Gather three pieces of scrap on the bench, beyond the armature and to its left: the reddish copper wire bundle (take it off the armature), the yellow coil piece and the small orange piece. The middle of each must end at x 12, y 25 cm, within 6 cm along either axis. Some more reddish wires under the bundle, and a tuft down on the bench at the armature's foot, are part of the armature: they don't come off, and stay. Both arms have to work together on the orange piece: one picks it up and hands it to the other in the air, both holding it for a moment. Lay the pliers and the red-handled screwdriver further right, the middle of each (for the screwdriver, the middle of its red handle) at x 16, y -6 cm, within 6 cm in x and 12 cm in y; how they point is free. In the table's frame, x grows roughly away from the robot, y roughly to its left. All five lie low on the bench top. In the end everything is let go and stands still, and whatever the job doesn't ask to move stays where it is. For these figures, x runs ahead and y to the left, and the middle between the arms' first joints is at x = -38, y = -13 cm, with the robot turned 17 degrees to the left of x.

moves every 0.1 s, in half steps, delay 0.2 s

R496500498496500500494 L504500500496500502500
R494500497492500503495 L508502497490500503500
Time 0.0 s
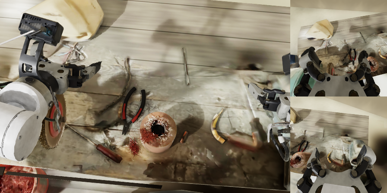C570 R576647314495557582600499507121e631649221 L461638326524555580595501470120e384641248

R483500493485498507482 L520502496480500506493
R477502490477496508485e494466529 L528500496473500508493e524436546
R469502491471496510472e499440530 L538496495469502509488e519390537
R471498490469498511480 L530494497467500513492
R471498488469498509471 L528492500467498513489
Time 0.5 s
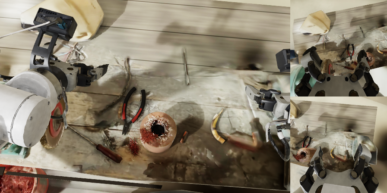C570 R571650311489571570599507509096e630644225 L467640323522572566595500468111e389631255

R469500489467498509481 L534494495465498513493
R469504487467500509473 L532494497465498513489
R467506489467502509482 L530494497465500515492
R467514487467502509475 L530496497465500515489
R465518487467504509483 L530496499467498515493
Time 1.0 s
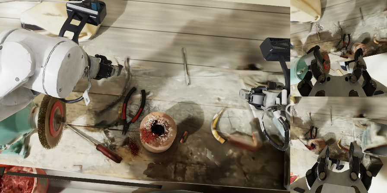C570 R561653306479589541598520506050e627628233 L477641320513593535595499467093e403602261

R463526485466506507479 L530500499465498515489
R460530483466506507487 L530504499465498513492
R460542483466510505488 L530518501467496515488
R460552483468512503494 L532532499469498515492
R473536488480508502500 L516524503481498512495
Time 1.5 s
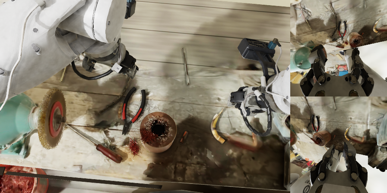C570 R550662301474596514596527492024e621618239 L487644317504600501594497467077e424584262

R485532493486508497500 L503536510499496506500e542486494
R479536492484512499500 L502556506
R475546488480512498500 L508574495
R488528495488508497500 L505552494500502500500
R486530495488508497500 L504552496504500500500
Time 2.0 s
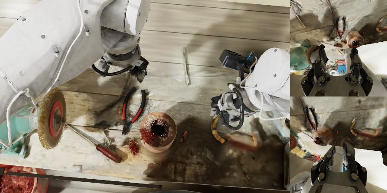C570 R544671298473596501595526481023e616610242 L489655318500600498595499468074e436580262

R477538492484510499500e467472517 L504562498506500498500
R475548488480512498500 L505576492506500498500
R485530493488508497500 L501552494
R483530493488508499500 L503550492502500498500
R475540490482510502500e468492523 L506562498506500498500
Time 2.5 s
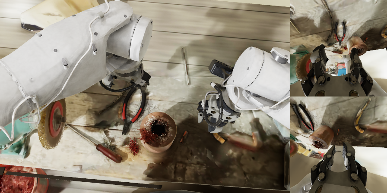C570 R538680295474596490593522470022e608605247 L491670318502600504595500468074e434584265

R475548486480510500500 L503574492506502498500
R485534491488508497500 L501552492
R485526493490506499500e473492514 L501542494502500498500
R486524495490506499500e471488512 L502540500504498500500
R492522497492504499500 L502540496502500500500
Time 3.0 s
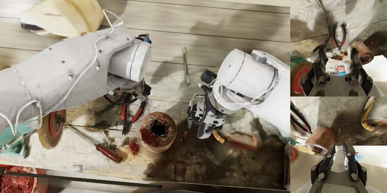C570 R533687292472594480590519461022e602605251 L492682318504599509595499467074e432588268

R492516499494504499500 L502532496502500498500
R492514497494504501500e476486506 L502526496
R494512497494502501500e472478504 L500520496502500500500
R500510502 L502518496
R498508502498502498500 L500516496
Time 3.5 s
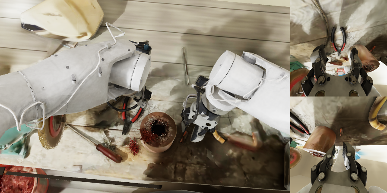C570 R530692291471592474589516457022e597603253 L492689318505599512595499468074e432591270

R494508499498504500500e476482502 L500516498
R496508498496504500500e468476501 L500516500502500500500
R502506500 L500512498e493512507
L500508496e492510505
Re490492501 L502502498
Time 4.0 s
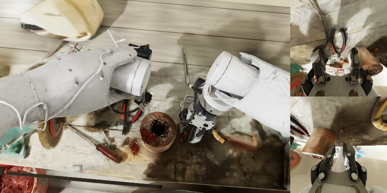C570 R529694290471592473588515455022e592600254 L492692318504599514595500467074e431592271

Re490492499
hold
hold
hold
hold
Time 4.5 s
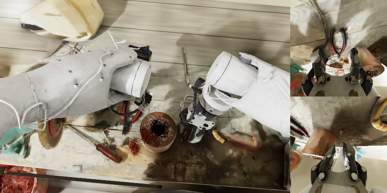C570 R529694291471592473588515455022e590599255 L492693318505599513594500467074e431595272

R502512504 L498514500
R502524506 L498526500500498500500
R504546506500498498500e477510516 L498546498
R506562505e472516520 L498560498500496500500
R508554503 L498554496
R504538500 L500538496
R500518500 L500518498
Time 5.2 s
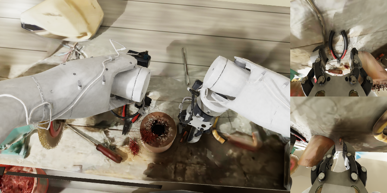C570 R530704292472592473589514456022e587601257 L492703318505599513595499469074e431598274

R500508498 L500508498
R500504500500500500477e480490502 L500504500500500500460
R500506500500500500477e478488502 L500504500500500500460
R504504502500500498488 L500502500500502500460
R504502502500500500493 L502502498500502500460
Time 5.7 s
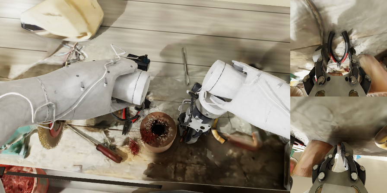C570 R529706292471592472588515456007e585602258 L492705318505599513595500470062e431600275

R504502502500500500493 L502502498500500500460
R502502502500500498493
R502494502 L502492500
R502484500 L500484498
R502464502 L500464498
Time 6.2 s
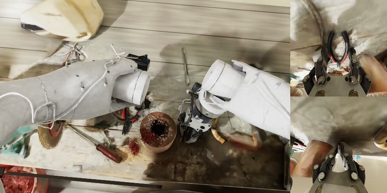C570 R530706292471592472589514456007e584600257 L492705318505599513595500470062e431599274

R502450500 L502448500
R500456502 L502454504
R500470502e489474487 L502468502
R500486500e487484493 L500484500
R502496500 L502492498
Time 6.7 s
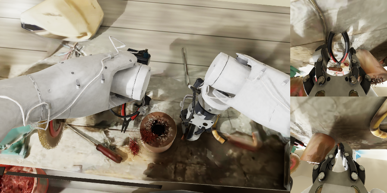C570 R530697292471592472588514455007e584596255 L492696318504599513595500469062e431596272

hold
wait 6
R504492502502498504494 L502498506
R506484501505496508494 L505498512
R513462507511494517494 L514494527500498500490
R519446508516490525494 L521494534
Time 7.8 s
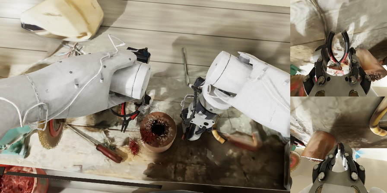C570 R530695292470592473589517457007e585594252 L492695318505599513595500470062e432595272

R525434516518490529494 L528490548500496500490
R526432522519492531494 L531488556500494500490
R520452518512496521494 L524492542
R522458524510500521494 L529496536502494500490
R525452534512500525494 L537498539500492500490
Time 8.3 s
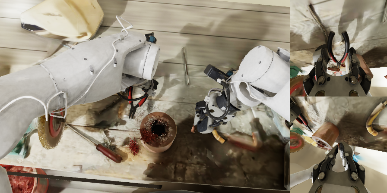C570 R535681296452586483585541468007e597592245 L498692329504599513596500473062e440598275

R527454538512502523494 L537496537502492500490e539530513
R526458542510504523494e541528490 L539500531502490500490e537530513
R526458550508506525494e540536497 L546506524500488498490
R529458556508508525494 L552508522500490498490
R529460556508508525494 L546514518500490500490
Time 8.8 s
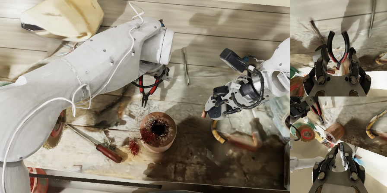C570 R541670305435575490574561472007e605596242 L507692337503599514598499481062e450604277

R529458558508510525494 L544518516502490500490
R531462556506510526494 L541520513500490500490
R519478535503506516494 L525512508
R517484531503504512494 L514518505
R515476531503504516494 L508524505502498500490
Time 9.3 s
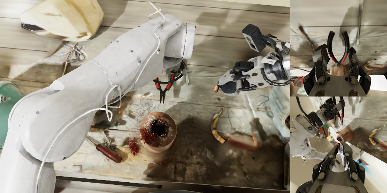C570 R547661318421561499559576472007e610603244 L517695340503599515599499489062e461611278

R517478535505506516494e509532509 L510526501
R516484527503504512494e509528507 L508520501500498502490
R514486521503504510494 L508514501
R507492513501502506494 L504510502
R505494510500502504494 L500512502
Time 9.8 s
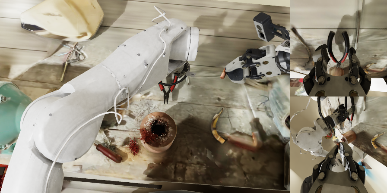C570 R550656324415552503550582473007e611608246 L519699341502599515600499491062e463614278

R505496510500502504494 L500516502
R505494510 L500518500
R505496508502500504494 L500516500
R505494508 L500516500
R505494508500502504494 L500518500
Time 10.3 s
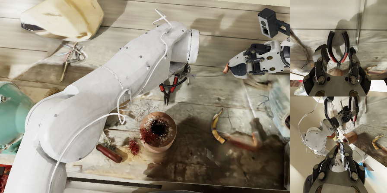C570 R551654326413550505547584473007e610609247 L519702341502599515600499491062e464616278

R503496508 L500512502
L502504502
hold
hold
hold
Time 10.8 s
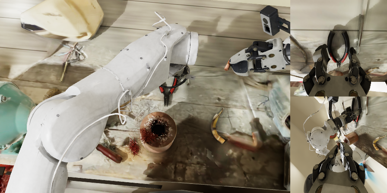C570 R551653327413548505545585473007e610610247 L519704341502599515600500491062e465618278

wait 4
L500500500500500500517
L500500500500500500517
L500500500500500500515
hold
hold
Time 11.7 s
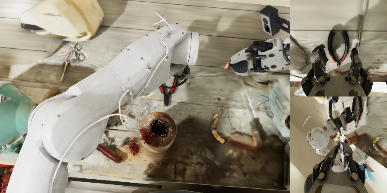C570 R551653327413548505545585473007e610610247 L519704341502599516600500491077e465617278

L500500500
L498486498500500498500
L498472498
L498446496497500492500
L497430492497500486500
L496432496499500486500
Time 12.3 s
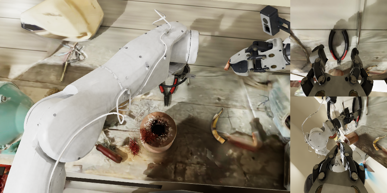C570 R551653327413548505545585473007e610610247 L519699340504599514600498490078e461614278

L493432493496502480500
L493430487493504470500
L489442493496502474500
L489448489494504472500
Re506510498 L492446481491506465500
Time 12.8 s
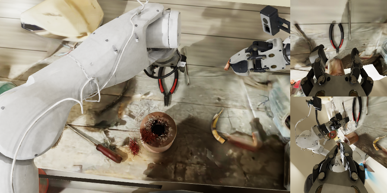C570 R551653327413548505545585473007e610610247 L517683339522597511597479490078e447606278

Re506510498 L485442485493502460500
L485446485493502460500
L489448483491504461500
L489450485491504461500
L491450483491506461500e433534490
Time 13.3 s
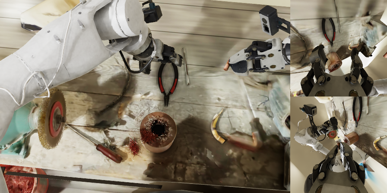C570 R551653327412548505545585473007e611611247 L515668335556583502582445488078e427606276

L493448483491504461500e439538489
R496496500502500506494 L499446484490504459492
R492492501505500510494 L501444484490504459492
R480482502510500519494 L505444486491504461487
R470472503514502527494 L509442485491504461492
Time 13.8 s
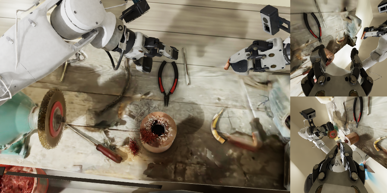C570 R551652328411545506542587474007e612612247 L514655331579561494560421490071e415612274

R464468503515502533494 L517438485491506461485
R462466501517500535494 L519434486491504461489
R458466504517500535494 L521436490491504463483
R454466504517502537494e512544501 L519442492493502466489
R444466505517502537494e507546507 L514460495494502476490
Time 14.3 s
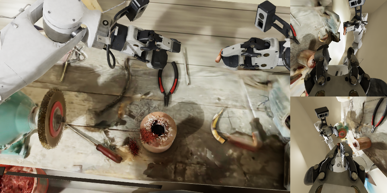C570 R542643329402517513516598488007e615618246 L518638327595529487529404495050e411618273

R440466503515500535494 L510474495497502486500e500522504
R460480501508500521494 L504488498497502492500e500516502
R462488501505500514494 L502494500
R460488503507500511494
R456488500505498510494
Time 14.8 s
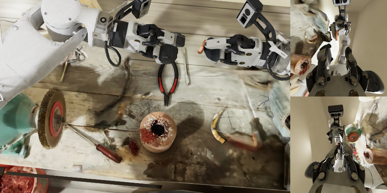C570 R530636331402491516491600500007e615625248 L520632327597517485516401497040e411622274

R464490501503498508494
R472492502503498508494
R476494502502500506494
R482496502
R484496499502500502494
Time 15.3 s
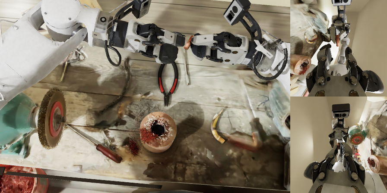C570 R523634332402485515485599502007e612627251 L520632327597516485516401497040e411622274

R482496500
R482496500502498502494
R482496500e495512506
R490498501e496512504
R496498500
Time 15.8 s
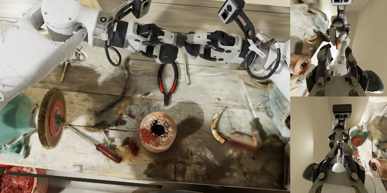C570 R519633332402484515484599503007e611627252 L520632327597516485516401497040e411622274

hold
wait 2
L502502500500500500490
L504506502500500500490
L504504502500500500463
L502502502500498502468
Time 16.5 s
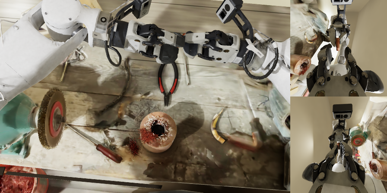C570 R519633333403483515484599503007e611628252 L521632327597516484516401497031e411622274

L500500502502498502482
L500500500502500500493
L500500500500500500493
L498500500500500500493
hold
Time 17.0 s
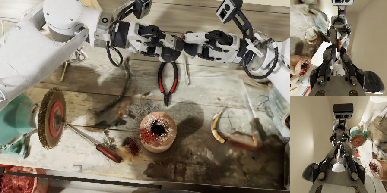C570 R519633333403483515484599503007e611628252 L521633327597517485516401497007e412622274

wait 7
R500500500500500502528
R500500500500500502529
R502500500500500500522
R502500500500500500506
R514504497502500498500
R528508496504500496500
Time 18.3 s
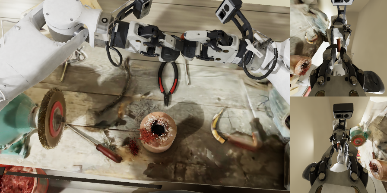C570 R519633332403483515483598503034e611628252 L521633327597517485516401497007e411622274

R537518485511496487500 L492500501502500504493
R536526473518494480500 L482500504503500508493
R509526463524494476500 L458502508507502515493
R482524453526492472500 L439508513510504523493
R464520449524490474500 L431516520512502527493
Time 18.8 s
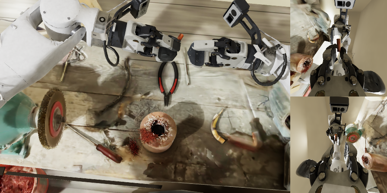C570 R524639327401495509496599515034e613626249 L517634327596523484522403494007e411621273

R464516453524490476500 L433526520514502527493
R475512468517494483500 L455520514510502519493
R475510468517494485500e507492489 L459526515508502519493
R469516461520494480500e507490489 L453540516510504525493
R473508466515494485500 L465534513510502519493
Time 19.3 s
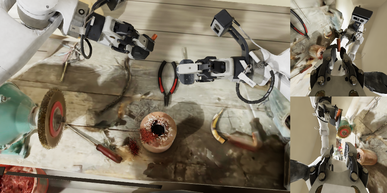C570 R516645316401514502514593533034e615620247 L503640330588544484542411485007e409616271

R473508466517494483500 L467532513510502519493
R469516464520494478500 L457542516512504523493
R471512464517492485500 L463534515510502519493
R471512464517492485505 L465536513508502521493
R469520462520492478505 L457544514510506525493
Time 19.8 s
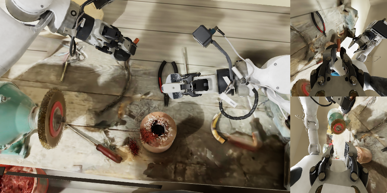C570 R508648307405530500526583549034e615615245 L492651334578562487558422476007e410614271

R471512464517494483500 L465534513510504519493
R471512464517494483500e496486498 L465534513510502519493
R469518461518492478500e492484501 L457542516512504525493
R471508466515492485500 L465536511508504519493
R469510466517492485500 L465536511508504519493
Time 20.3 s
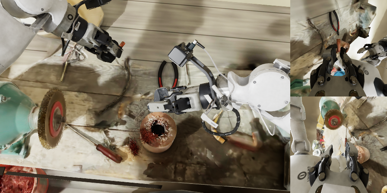C570 R501654298411546500536569563039e613610244 L481662338563577491572438468007e410612271

R467516463522492478500 L455544516512504525493
R471514462517492483500 L465534513510504521493
R471512464517494483500 L467534511508504521493
R467518465520494478500 L459544515510504525493
R469514464517492483500e477480508 L467536511510504519493e508484499
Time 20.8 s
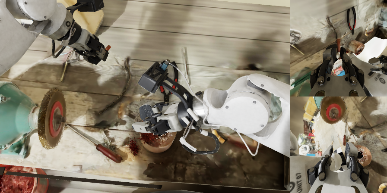C570 R494658290420559504542553574039e609604245 L471671341547588496581456462007e411611271

R469518468517492483500e473484510 L469536509510506519493e508482499
R465528469520494478500 L457542514510506525493
R469524468517492483500 L465536511508504521493
R470532474514494481500 L475540510508504521493
R466548481518498476500 L475550512510504525493
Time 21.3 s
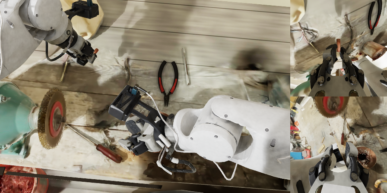C570 R485664281431572509544533584039e600598248 L460682344528596503586476456007e412609271

R470544476514496481500 L481546508508504519493
R475548488511498483500 L492546503505504516493
R476558502512502481500 L500552504507504515493
R476564500510500481500e436510531 L506556499505504516493
R484544499507500487500e460516523 L504538498503502510493
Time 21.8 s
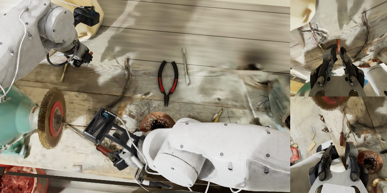C570 R479676279444581518548513587039e587594252 L456693347512599511588494452007e414609273

R486536501503502492500 L504526498
R486534505503502492500 L504520500
R489534507503502492500 L504522498
R493528507503502494500 L502518500
R495522506504502496500 L502514500
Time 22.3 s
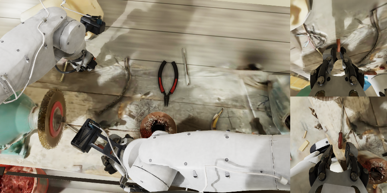C570 R475686279453585522549505587039e576596257 L456700347508599512588499452007e416611274

R495518506 L502510500
R497516506502502496500 L502508502
R497514506 L502508502
R496514504502502496500 L502508502
R498514504 L502508502
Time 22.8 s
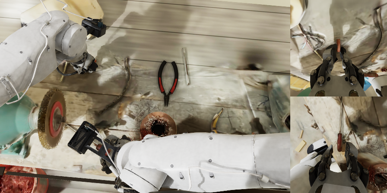C570 R474690280456586525550501587039e571597258 L456703347508599511588499452007e417613274

R498510504 L500506500
R499506506 L500502500
R498502504
hold
R500500504
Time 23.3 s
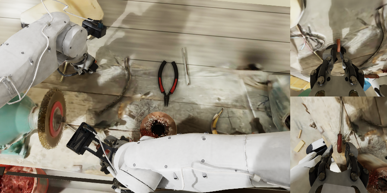C570 R473693280457587525551500586039e569598259 L456704347508599512588499452007e417613275

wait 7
R498512502 L502500500500500502514
R496524504 L502500500500500502514
R494546504 L502498500500502500511
R492560505
R496552500 L500494500
R500536498 L498488500
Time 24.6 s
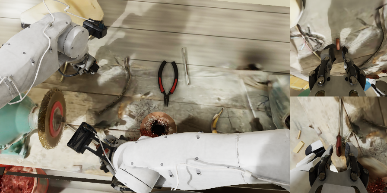C570 R472700282456586526551500586039e567601261 L456704347507599512587499451019e417613275

R500518500 L498474500
R500508500 L498462500
R500502500500500500461 L502446502
R500500500500500500461 L502436500
R500500500500500500474 L506426499500502500512
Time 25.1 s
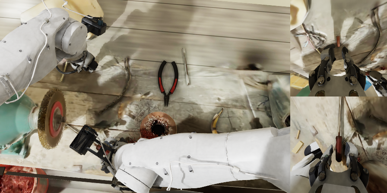C570 R472705282457587525551500586026e565605262 L456697347507599511587500451019e417610274

R500500500500500500477 L508424499498504500512
R500500498500500500477 L512424499498508502524
R500500498500500500477 L512430499498508502518
L510454499498506500511
R504496498 L510462501498506500517
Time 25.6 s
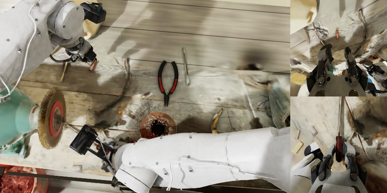C570 R472705282457587526551500586023e565605262 L458680346505599509585500447046e418604272

R506492496 L510464497496506502516
R506492496 L512464499498506502510
R511480493 L508468499498504500511
R521470488 L508468499498504500510e520476496
R519472490e530490493 L506474501500504500510e522474494
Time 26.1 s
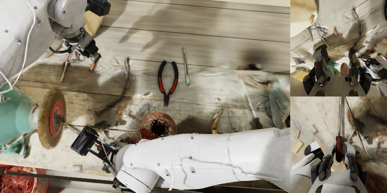C570 R473704280457587525551500586023e566604262 L460673345504600506582500443066e421600272

R512480495e522496498 L500482504502504504505
R504490496 L498492502
R502494498 L500496500
R500496500
hold
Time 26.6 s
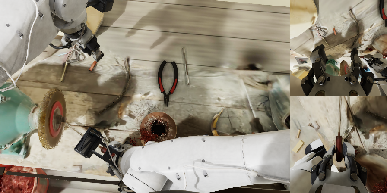C570 R476700279457587525551500586023e570602261 L461669345504600506581500441075e424597271

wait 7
R506496496500500496490
R509490491497500492490
R522474480493498487490
R532462471488498481490
R536446479493500485490 Le514486497
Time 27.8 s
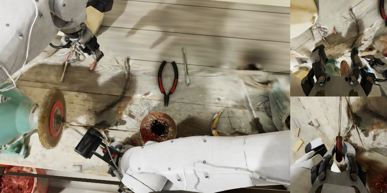C570 R479698276462590522551500586023e571599259 L461669345504600506581500441075e424597271

R537440487495500490490 Le516482495
R535444489495502492490
R534442497500506500490
R532438503504506506490e560488475 L504500502
R533442507507506507490e560494477 L506500501
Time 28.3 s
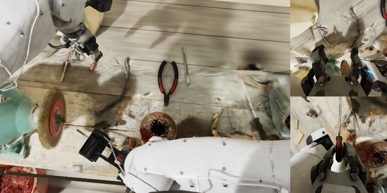C570 R488684272471594517552500586023e578591252 L460669345504600506581500442075e426595271

R533442509505508508490 Le514488497
R539442513507510507490 Le516486497
R535444515507510509490 L496498502
R542458523505514508490
R551468534504516506490
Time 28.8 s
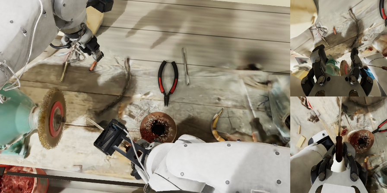C570 R497670275466591525558500581023e592588245 L461669345504600505581500441075e428593270

R551476534504516506490e552516478
R552492540502516504490e545522488 Le514490497
R550508544500518504490 Le516488497
R548516544500518502490 L496498500
R546522546500518502490 L503498492
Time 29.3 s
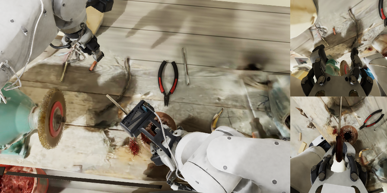C570 R510665284466588532569499573023e603591239 L461669345504600506581500441075e429592270

R548526550500518500490 L511498483
R546526546500516500490 L512498481
R544526546500516500490e521528506 L519494464498502500500
R548528550500518502490e521532508 L530492447
R544528544498518502490 L531492445498504500500e502464474
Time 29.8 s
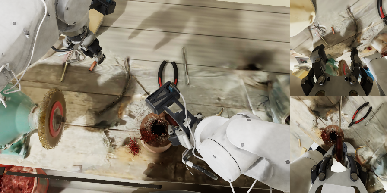C570 R521670296471588538578498563023e608595239 L463668341503600505581501441075e429588267

R542528543498518500490 L533490443496504500500e504466474
R542528545500516500490 L533492439498504502500
R544528548500518500490 L539492435498506502500
R529520530498512500490 L526492456
R527522530498512500490e507522509 L525492458
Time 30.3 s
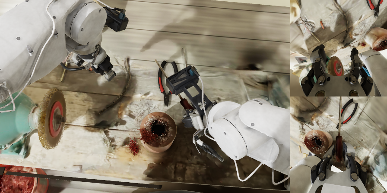C570 R531676307476587542586499551023e611600240 L472666326503600503579500438075e428581261

R531526539500516502490e507526511 L531492445498502500500
R538532547500518502490 L541490434498506500500
R527522530500512500490 L525494458
R525524532500514500490 L527496458498504502500
R528528542500516500490 L533496445
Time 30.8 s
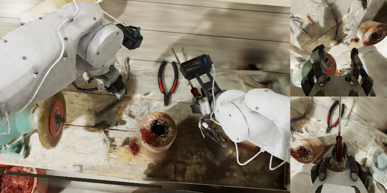C570 R539681315481587545592500540023e612604243 L479664314503600502577499436075e429576256

R534536547500520500490 L543496434498504502500
R523526530500512500490 L527498458
R520528528498512500490 L529504459498504502500
R523532538500516500490 L538508451
R530540546500520500490 L547512438498506502500
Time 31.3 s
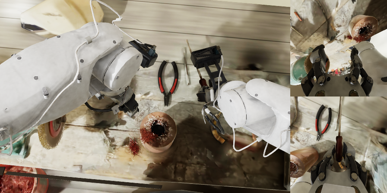C570 R545687325486587548596500529023e611608246 L486664303501600501577499436075e431573253

R518530527498512500490 L529508459
R513532517498508500490 L525512466
R509534515500506500490 L527514468
R509538513 L529516461e509504507
R509532509500504498490 L524512470498504500500e507506509
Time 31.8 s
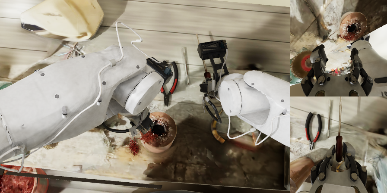C570 R550694332491586549598500518023e609612249 L495667292501600500575499434075e434572252

R507522507 L518510478
R502520504 L511508487
R500522502498502500490 L507508489
R500524500 L507506489
R502520500 L507506489
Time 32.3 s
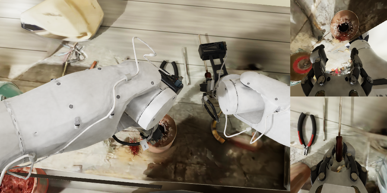C570 R551700334492587549599500516023e608615251 L499668288501600500574499433075e436572253

R502518500 L505506492
R500518500 L505506492
R500520500 L505504492
R500516500 L503504492
R500510500 L502504496
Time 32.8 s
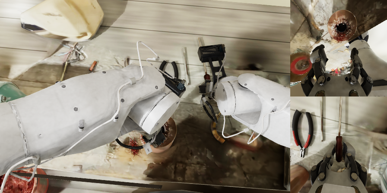C570 R551703334492587549599500515023e608617252 L500669287501600500574499433075e437572253

L500502496
L500502498
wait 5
R500500500500500500517 L504514502
R500498500500500500517 L506526503
R500498500500500500515 L504546506
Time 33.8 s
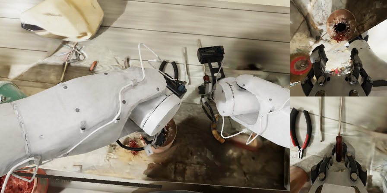C570 R551704334492587549599500515024e607617252 L501670286501600499574499433075e438573254

L505558508
R502492500 L500552504
R502486498 L498538498
R502470496 L498518498
R501458494 L498508498e497508508
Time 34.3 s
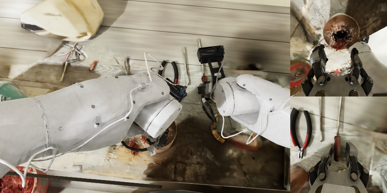C570 R551703334492587549599500516039e608616252 L502681288501600499574499433075e440576259

R504446482 L498502500500500502460e495506506
R507440467502502500500 L500502498500500500460
R508458447500504500508 L500500500500500500460
R508478433498504500508 L498500502500500500460
R504492451498502500505 L498498502500500500460
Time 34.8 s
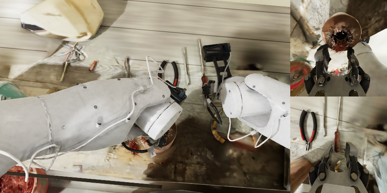C570 R552692327494587549599499514042e611612247 L502682287500600500574499433054e440578260

R506498451500502500507 L500498500500500500460
R509504439498504500506 L500500500
R506506449e516486475
R506502455498502500506e512484477 L498492502
R508500455500504500506 L498486502
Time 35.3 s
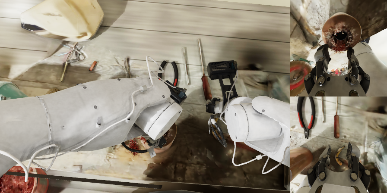C570 R554693313494588547599500511052e617611240 L502682287500600500574499433054e440577260

R506504451 L500482502
R504502472 L502488502
R502500480e497480490 L502482502
R504500482e495474490 L500474502
R504500480500500498500 L502472504
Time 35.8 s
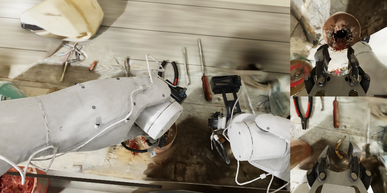C570 R555693305495588547600501509057e620609236 L501680287500600499574500432054e440577259

R502500482 L502476504
R503502486 L502480502
R503500490e492478495 L500484502
R503500490498502500505e488470495 L500484502
R503498492500502498505 L500484504
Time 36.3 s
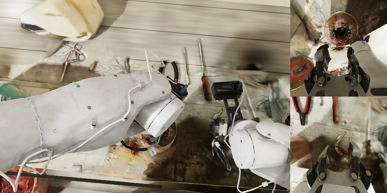C570 R555694302495588547600501509057e620606234 L502675287500600499574500432054e439575257

R503500490 L502482504
R501500492 L502486502
R502500496e490480497 L502492502
Re490480499 L500496502e492504505
L500496502
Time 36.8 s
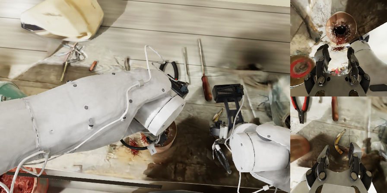C570 R556694300496588547600500508061e618603233 L502672287500600500574500432054e438574256

hold
hold
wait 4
R500512502 L495504510
R500526504 L490506523
R500544504498498500500 L480512544502500498490
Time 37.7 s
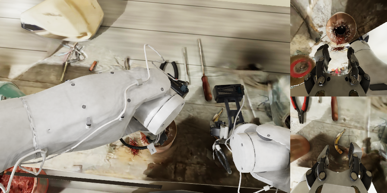C570 R556694300496588547600500508061e617601234 L502672288500600500574500432054e437575257

R500554504e482504526 L473518558504502496490
R500544502e480496522 L478516548
R504530500 L478516548
R502520502 L475518558502500498490
R502522500 L469522565502500498490e480530526
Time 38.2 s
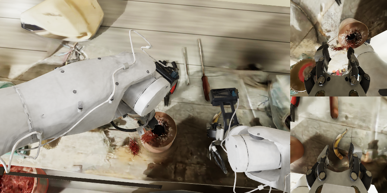C570 R556703301496588547600500509061e614602238 L497675300502600502572499431054e435579260

R500514500e485486507 L469522565504500496490e480534526
R500508498e480478506 L471520563
L471520565502500496490
R504502502500498498460 L470520567502502498490
R502502502500498500460 L470522567504500498490
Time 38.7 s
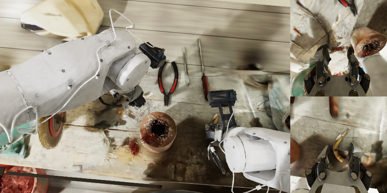C570 R555706301495588547600500509062e612601240 L489680316505600504572499430054e432585266

R502502500500500500460 L469522565504500498490
R502502498498500500465e484482501 L471522565502500496490e492540525
R502502498498500500466e480478502 L470520567502500496490e492542525
R502502498500500498466 L471520565502500496490
R502502498 L473520564504500498490
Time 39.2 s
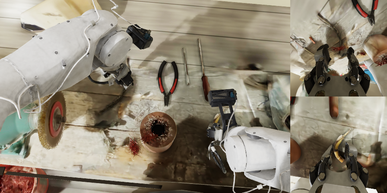C570 R555705301495588547599500511035e610599240 L481685335508599507571499430054e432594272

R502504498 L471522565504502498490
L471522565
R502496498e488484497 L471522565502500498490
R502490498e488478495 L471522565504500498490
R502486500 L471524565504502498490
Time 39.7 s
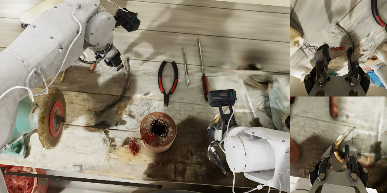C570 R556705301495588547599500510035e609597239 L475689349510599509570499429054e434604276

R500474502 L476532554
R500468500 L485538539502500498490
R498468502 L492534529
R498474502 L494526523
R498482502 L499524512
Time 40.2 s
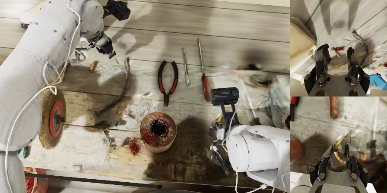C570 R556700301496588546599499510035e608592237 L468696362512599511570500428054e439616281

R498488502 L502524504
R498492500e492486495 L506520501
R498492500e490486495 L504516502
R502492502 L504514500e496512500
R500494500 L504514500e494510501
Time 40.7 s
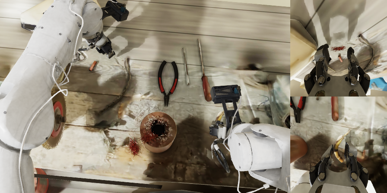C570 R556697301496588547599500510035e607590235 L468701363512599511570499429054e442622282

R500496500 L506516499
R500496500 L502514500
L504506500
L506502499
L506500499
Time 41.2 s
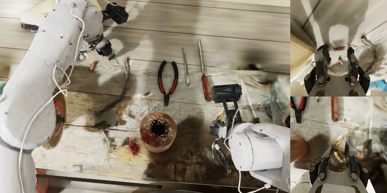C570 R556696301496588547599499510035e607589234 L467704363512599511570499429054e442624282

L506500499
L506500499
L506500499
L506500499
L506500499
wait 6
R492498505500498502490 L500500500500500500517
R487494509500494502490 L500500500500500500517
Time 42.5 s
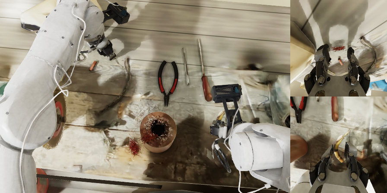C570 R556696301495588547599500511035e606589234 L468704363512599511570499428054e442624282

R472488522500486504490 L500500500500500500515
R459484532501480506490
R449480540503476508490
R445480543503472508490 L500498500
R462486531501480506490
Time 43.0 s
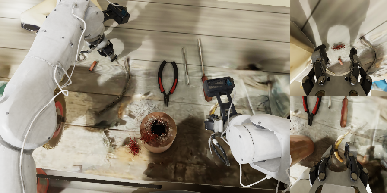C570 R548693307485588546597504524035e604589236 L468704363512599511570499428069e442624282

R462488531500484504490e494514521 L500488500
R449486536502478506490e490518529 L500478498
R449486534502480506490 L500478498
R451492532500482504490 L496460498
R443492535502480504490 L494440495502500498500
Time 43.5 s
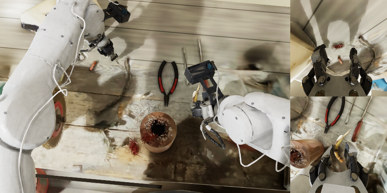C570 R536688316472586543590509542035e600591241 L469701363512599511569500428069e441622282

R445494533502482504490 L496434498
R446498529502486502490 L492432497504496498500
R444500529502488502490e475524534 L487430493506494496500
R438500527502486502490e473528536 L481422492507494493500
R461502517500492502490 L488450495506498496500
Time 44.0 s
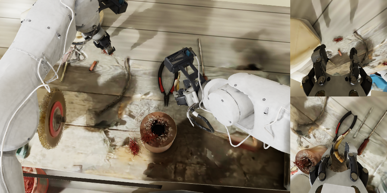C570 R522686323464584540583509555035e593593248 L467687362514598514571500429069e435612279

R459504515502492500490 L486452495508496495500
R450506520502492498490 L479444490511492491500
R436508521502490500490 L469426491515488489500
R459506513502494500490 L479452492507492493500
R461508513502494498490 L479454490509494493500e452486474
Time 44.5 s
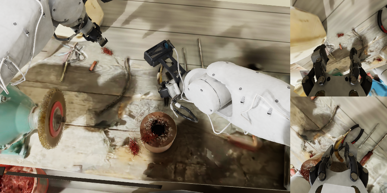C570 R510686329460583538578509562035e586597255 L462672361520595524575501434069e424602273

R450508520502494498490 L475446486513490491500e437484463
R436508521504492500490e458532528 L471428488517488487500
R459508513e477526518 L485454491509494491500
R459508513500496500490 L481454492509494491500
R449508518502494498490 L475444488513490489500
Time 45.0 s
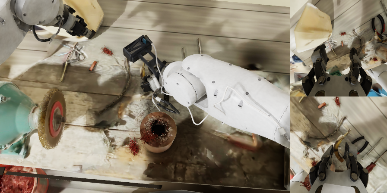C570 R499688333459583539575506566035e577601259 L457660359524591534580502440069e410597264

R434508522504492498490 L467428489517488489500
R459508512 L481454492509494493500
R455508514502494500490e467528515 L483456491509494493500
R442510523502492500490e455538516 L477448488513490491500e457508466
R433510520502492500490 L473442490515490489500e455512464
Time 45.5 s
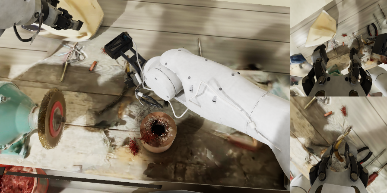C570 R489689338459583539572503570035e566607263 L451648357528585544584501446069e402595256

R437518519504492498490 L485458491509494491500
R440522523504492498490 L489470493506496496500
R449522516 L492478495504498496500
R467530513e471548509 L494488497
R479536510500498500490e483548507 L498498498
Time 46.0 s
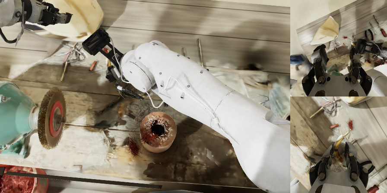C570 R474692343457582538567500575035e555616265 L447638355530579553587500451070e396596251

R480538504
R484526501
R492522501
R496522500
R496520500
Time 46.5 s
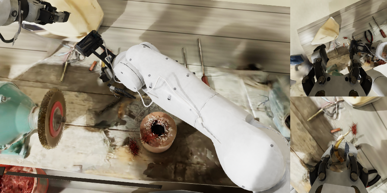C570 R470698346457582538566500575035e550624266 L447638355530579553587499451069e395596250

R494518499e500524504
R496518500e502524504
R494518499
R496516500
R496510498
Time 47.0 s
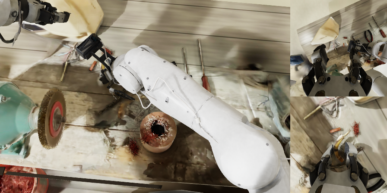C570 R470702346457582538566500575035e549628267 L447638355530579553587499451070e395596250

R496506496
R498504498
R498504500
hold
R498504498
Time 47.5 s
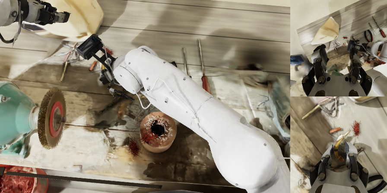C570 R469703346457582538566500575035e549629267 L447638355530579553587499451070e395596250

R498504496
R498504496
R498502498
hold
hold
R498502498
R498504498
R498504498
R500502498
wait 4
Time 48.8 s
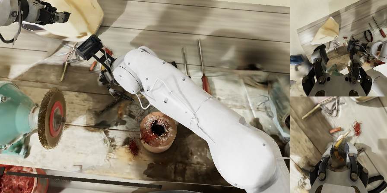C570 R469704346457582537566500575035e548629266 L447638355530579553587499451070e395596250

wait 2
R500500500502500500517
R500500500500500500517
R500500500500500500515
hold
R500498500
hold
R502486498
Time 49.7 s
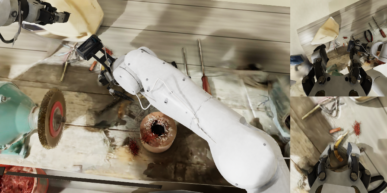C570 R469703346457582538566500575050e550628267 L447638355530579553587499451070e395596250

R504474496e516494503
R513444489e539474505
R518422480
R537410465
R552412451
R558424447
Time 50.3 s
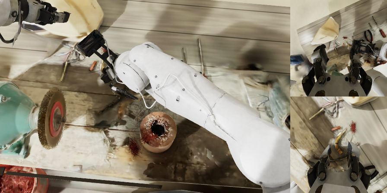C570 R474690342457582538566500575050e559621266 L447638355530579553587499451070e395596250

R554434449
R539454461e561474485
R526470476e541490490
R509488485
R502496496
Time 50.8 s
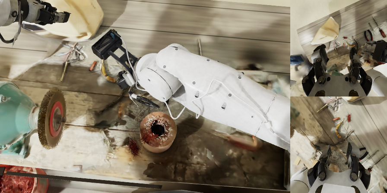C570 R486676332457582538566500575050e575609263 L447638355530579553587499451070e395596250

hold
hold
hold
hold
hold
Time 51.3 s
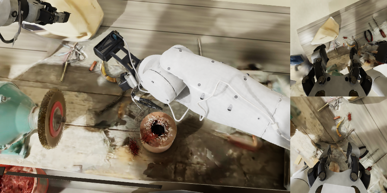C570 R486676331457582538566500575050e577609263 L447638355530579553587499451070e395596250

hold
hold
hold
hold
hold
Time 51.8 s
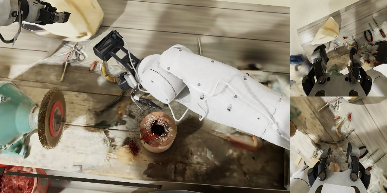C570 R486676331457582538566500575050e577609263 L447638355530579553587499451070e395596250

hold
hold
hold
hold
hold
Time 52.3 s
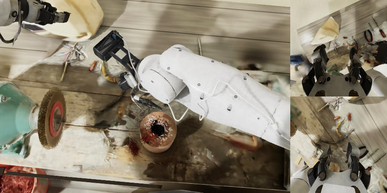C570 R486676331457582538566500575050e577609263 L447638355530579553587499451070e395596250

done
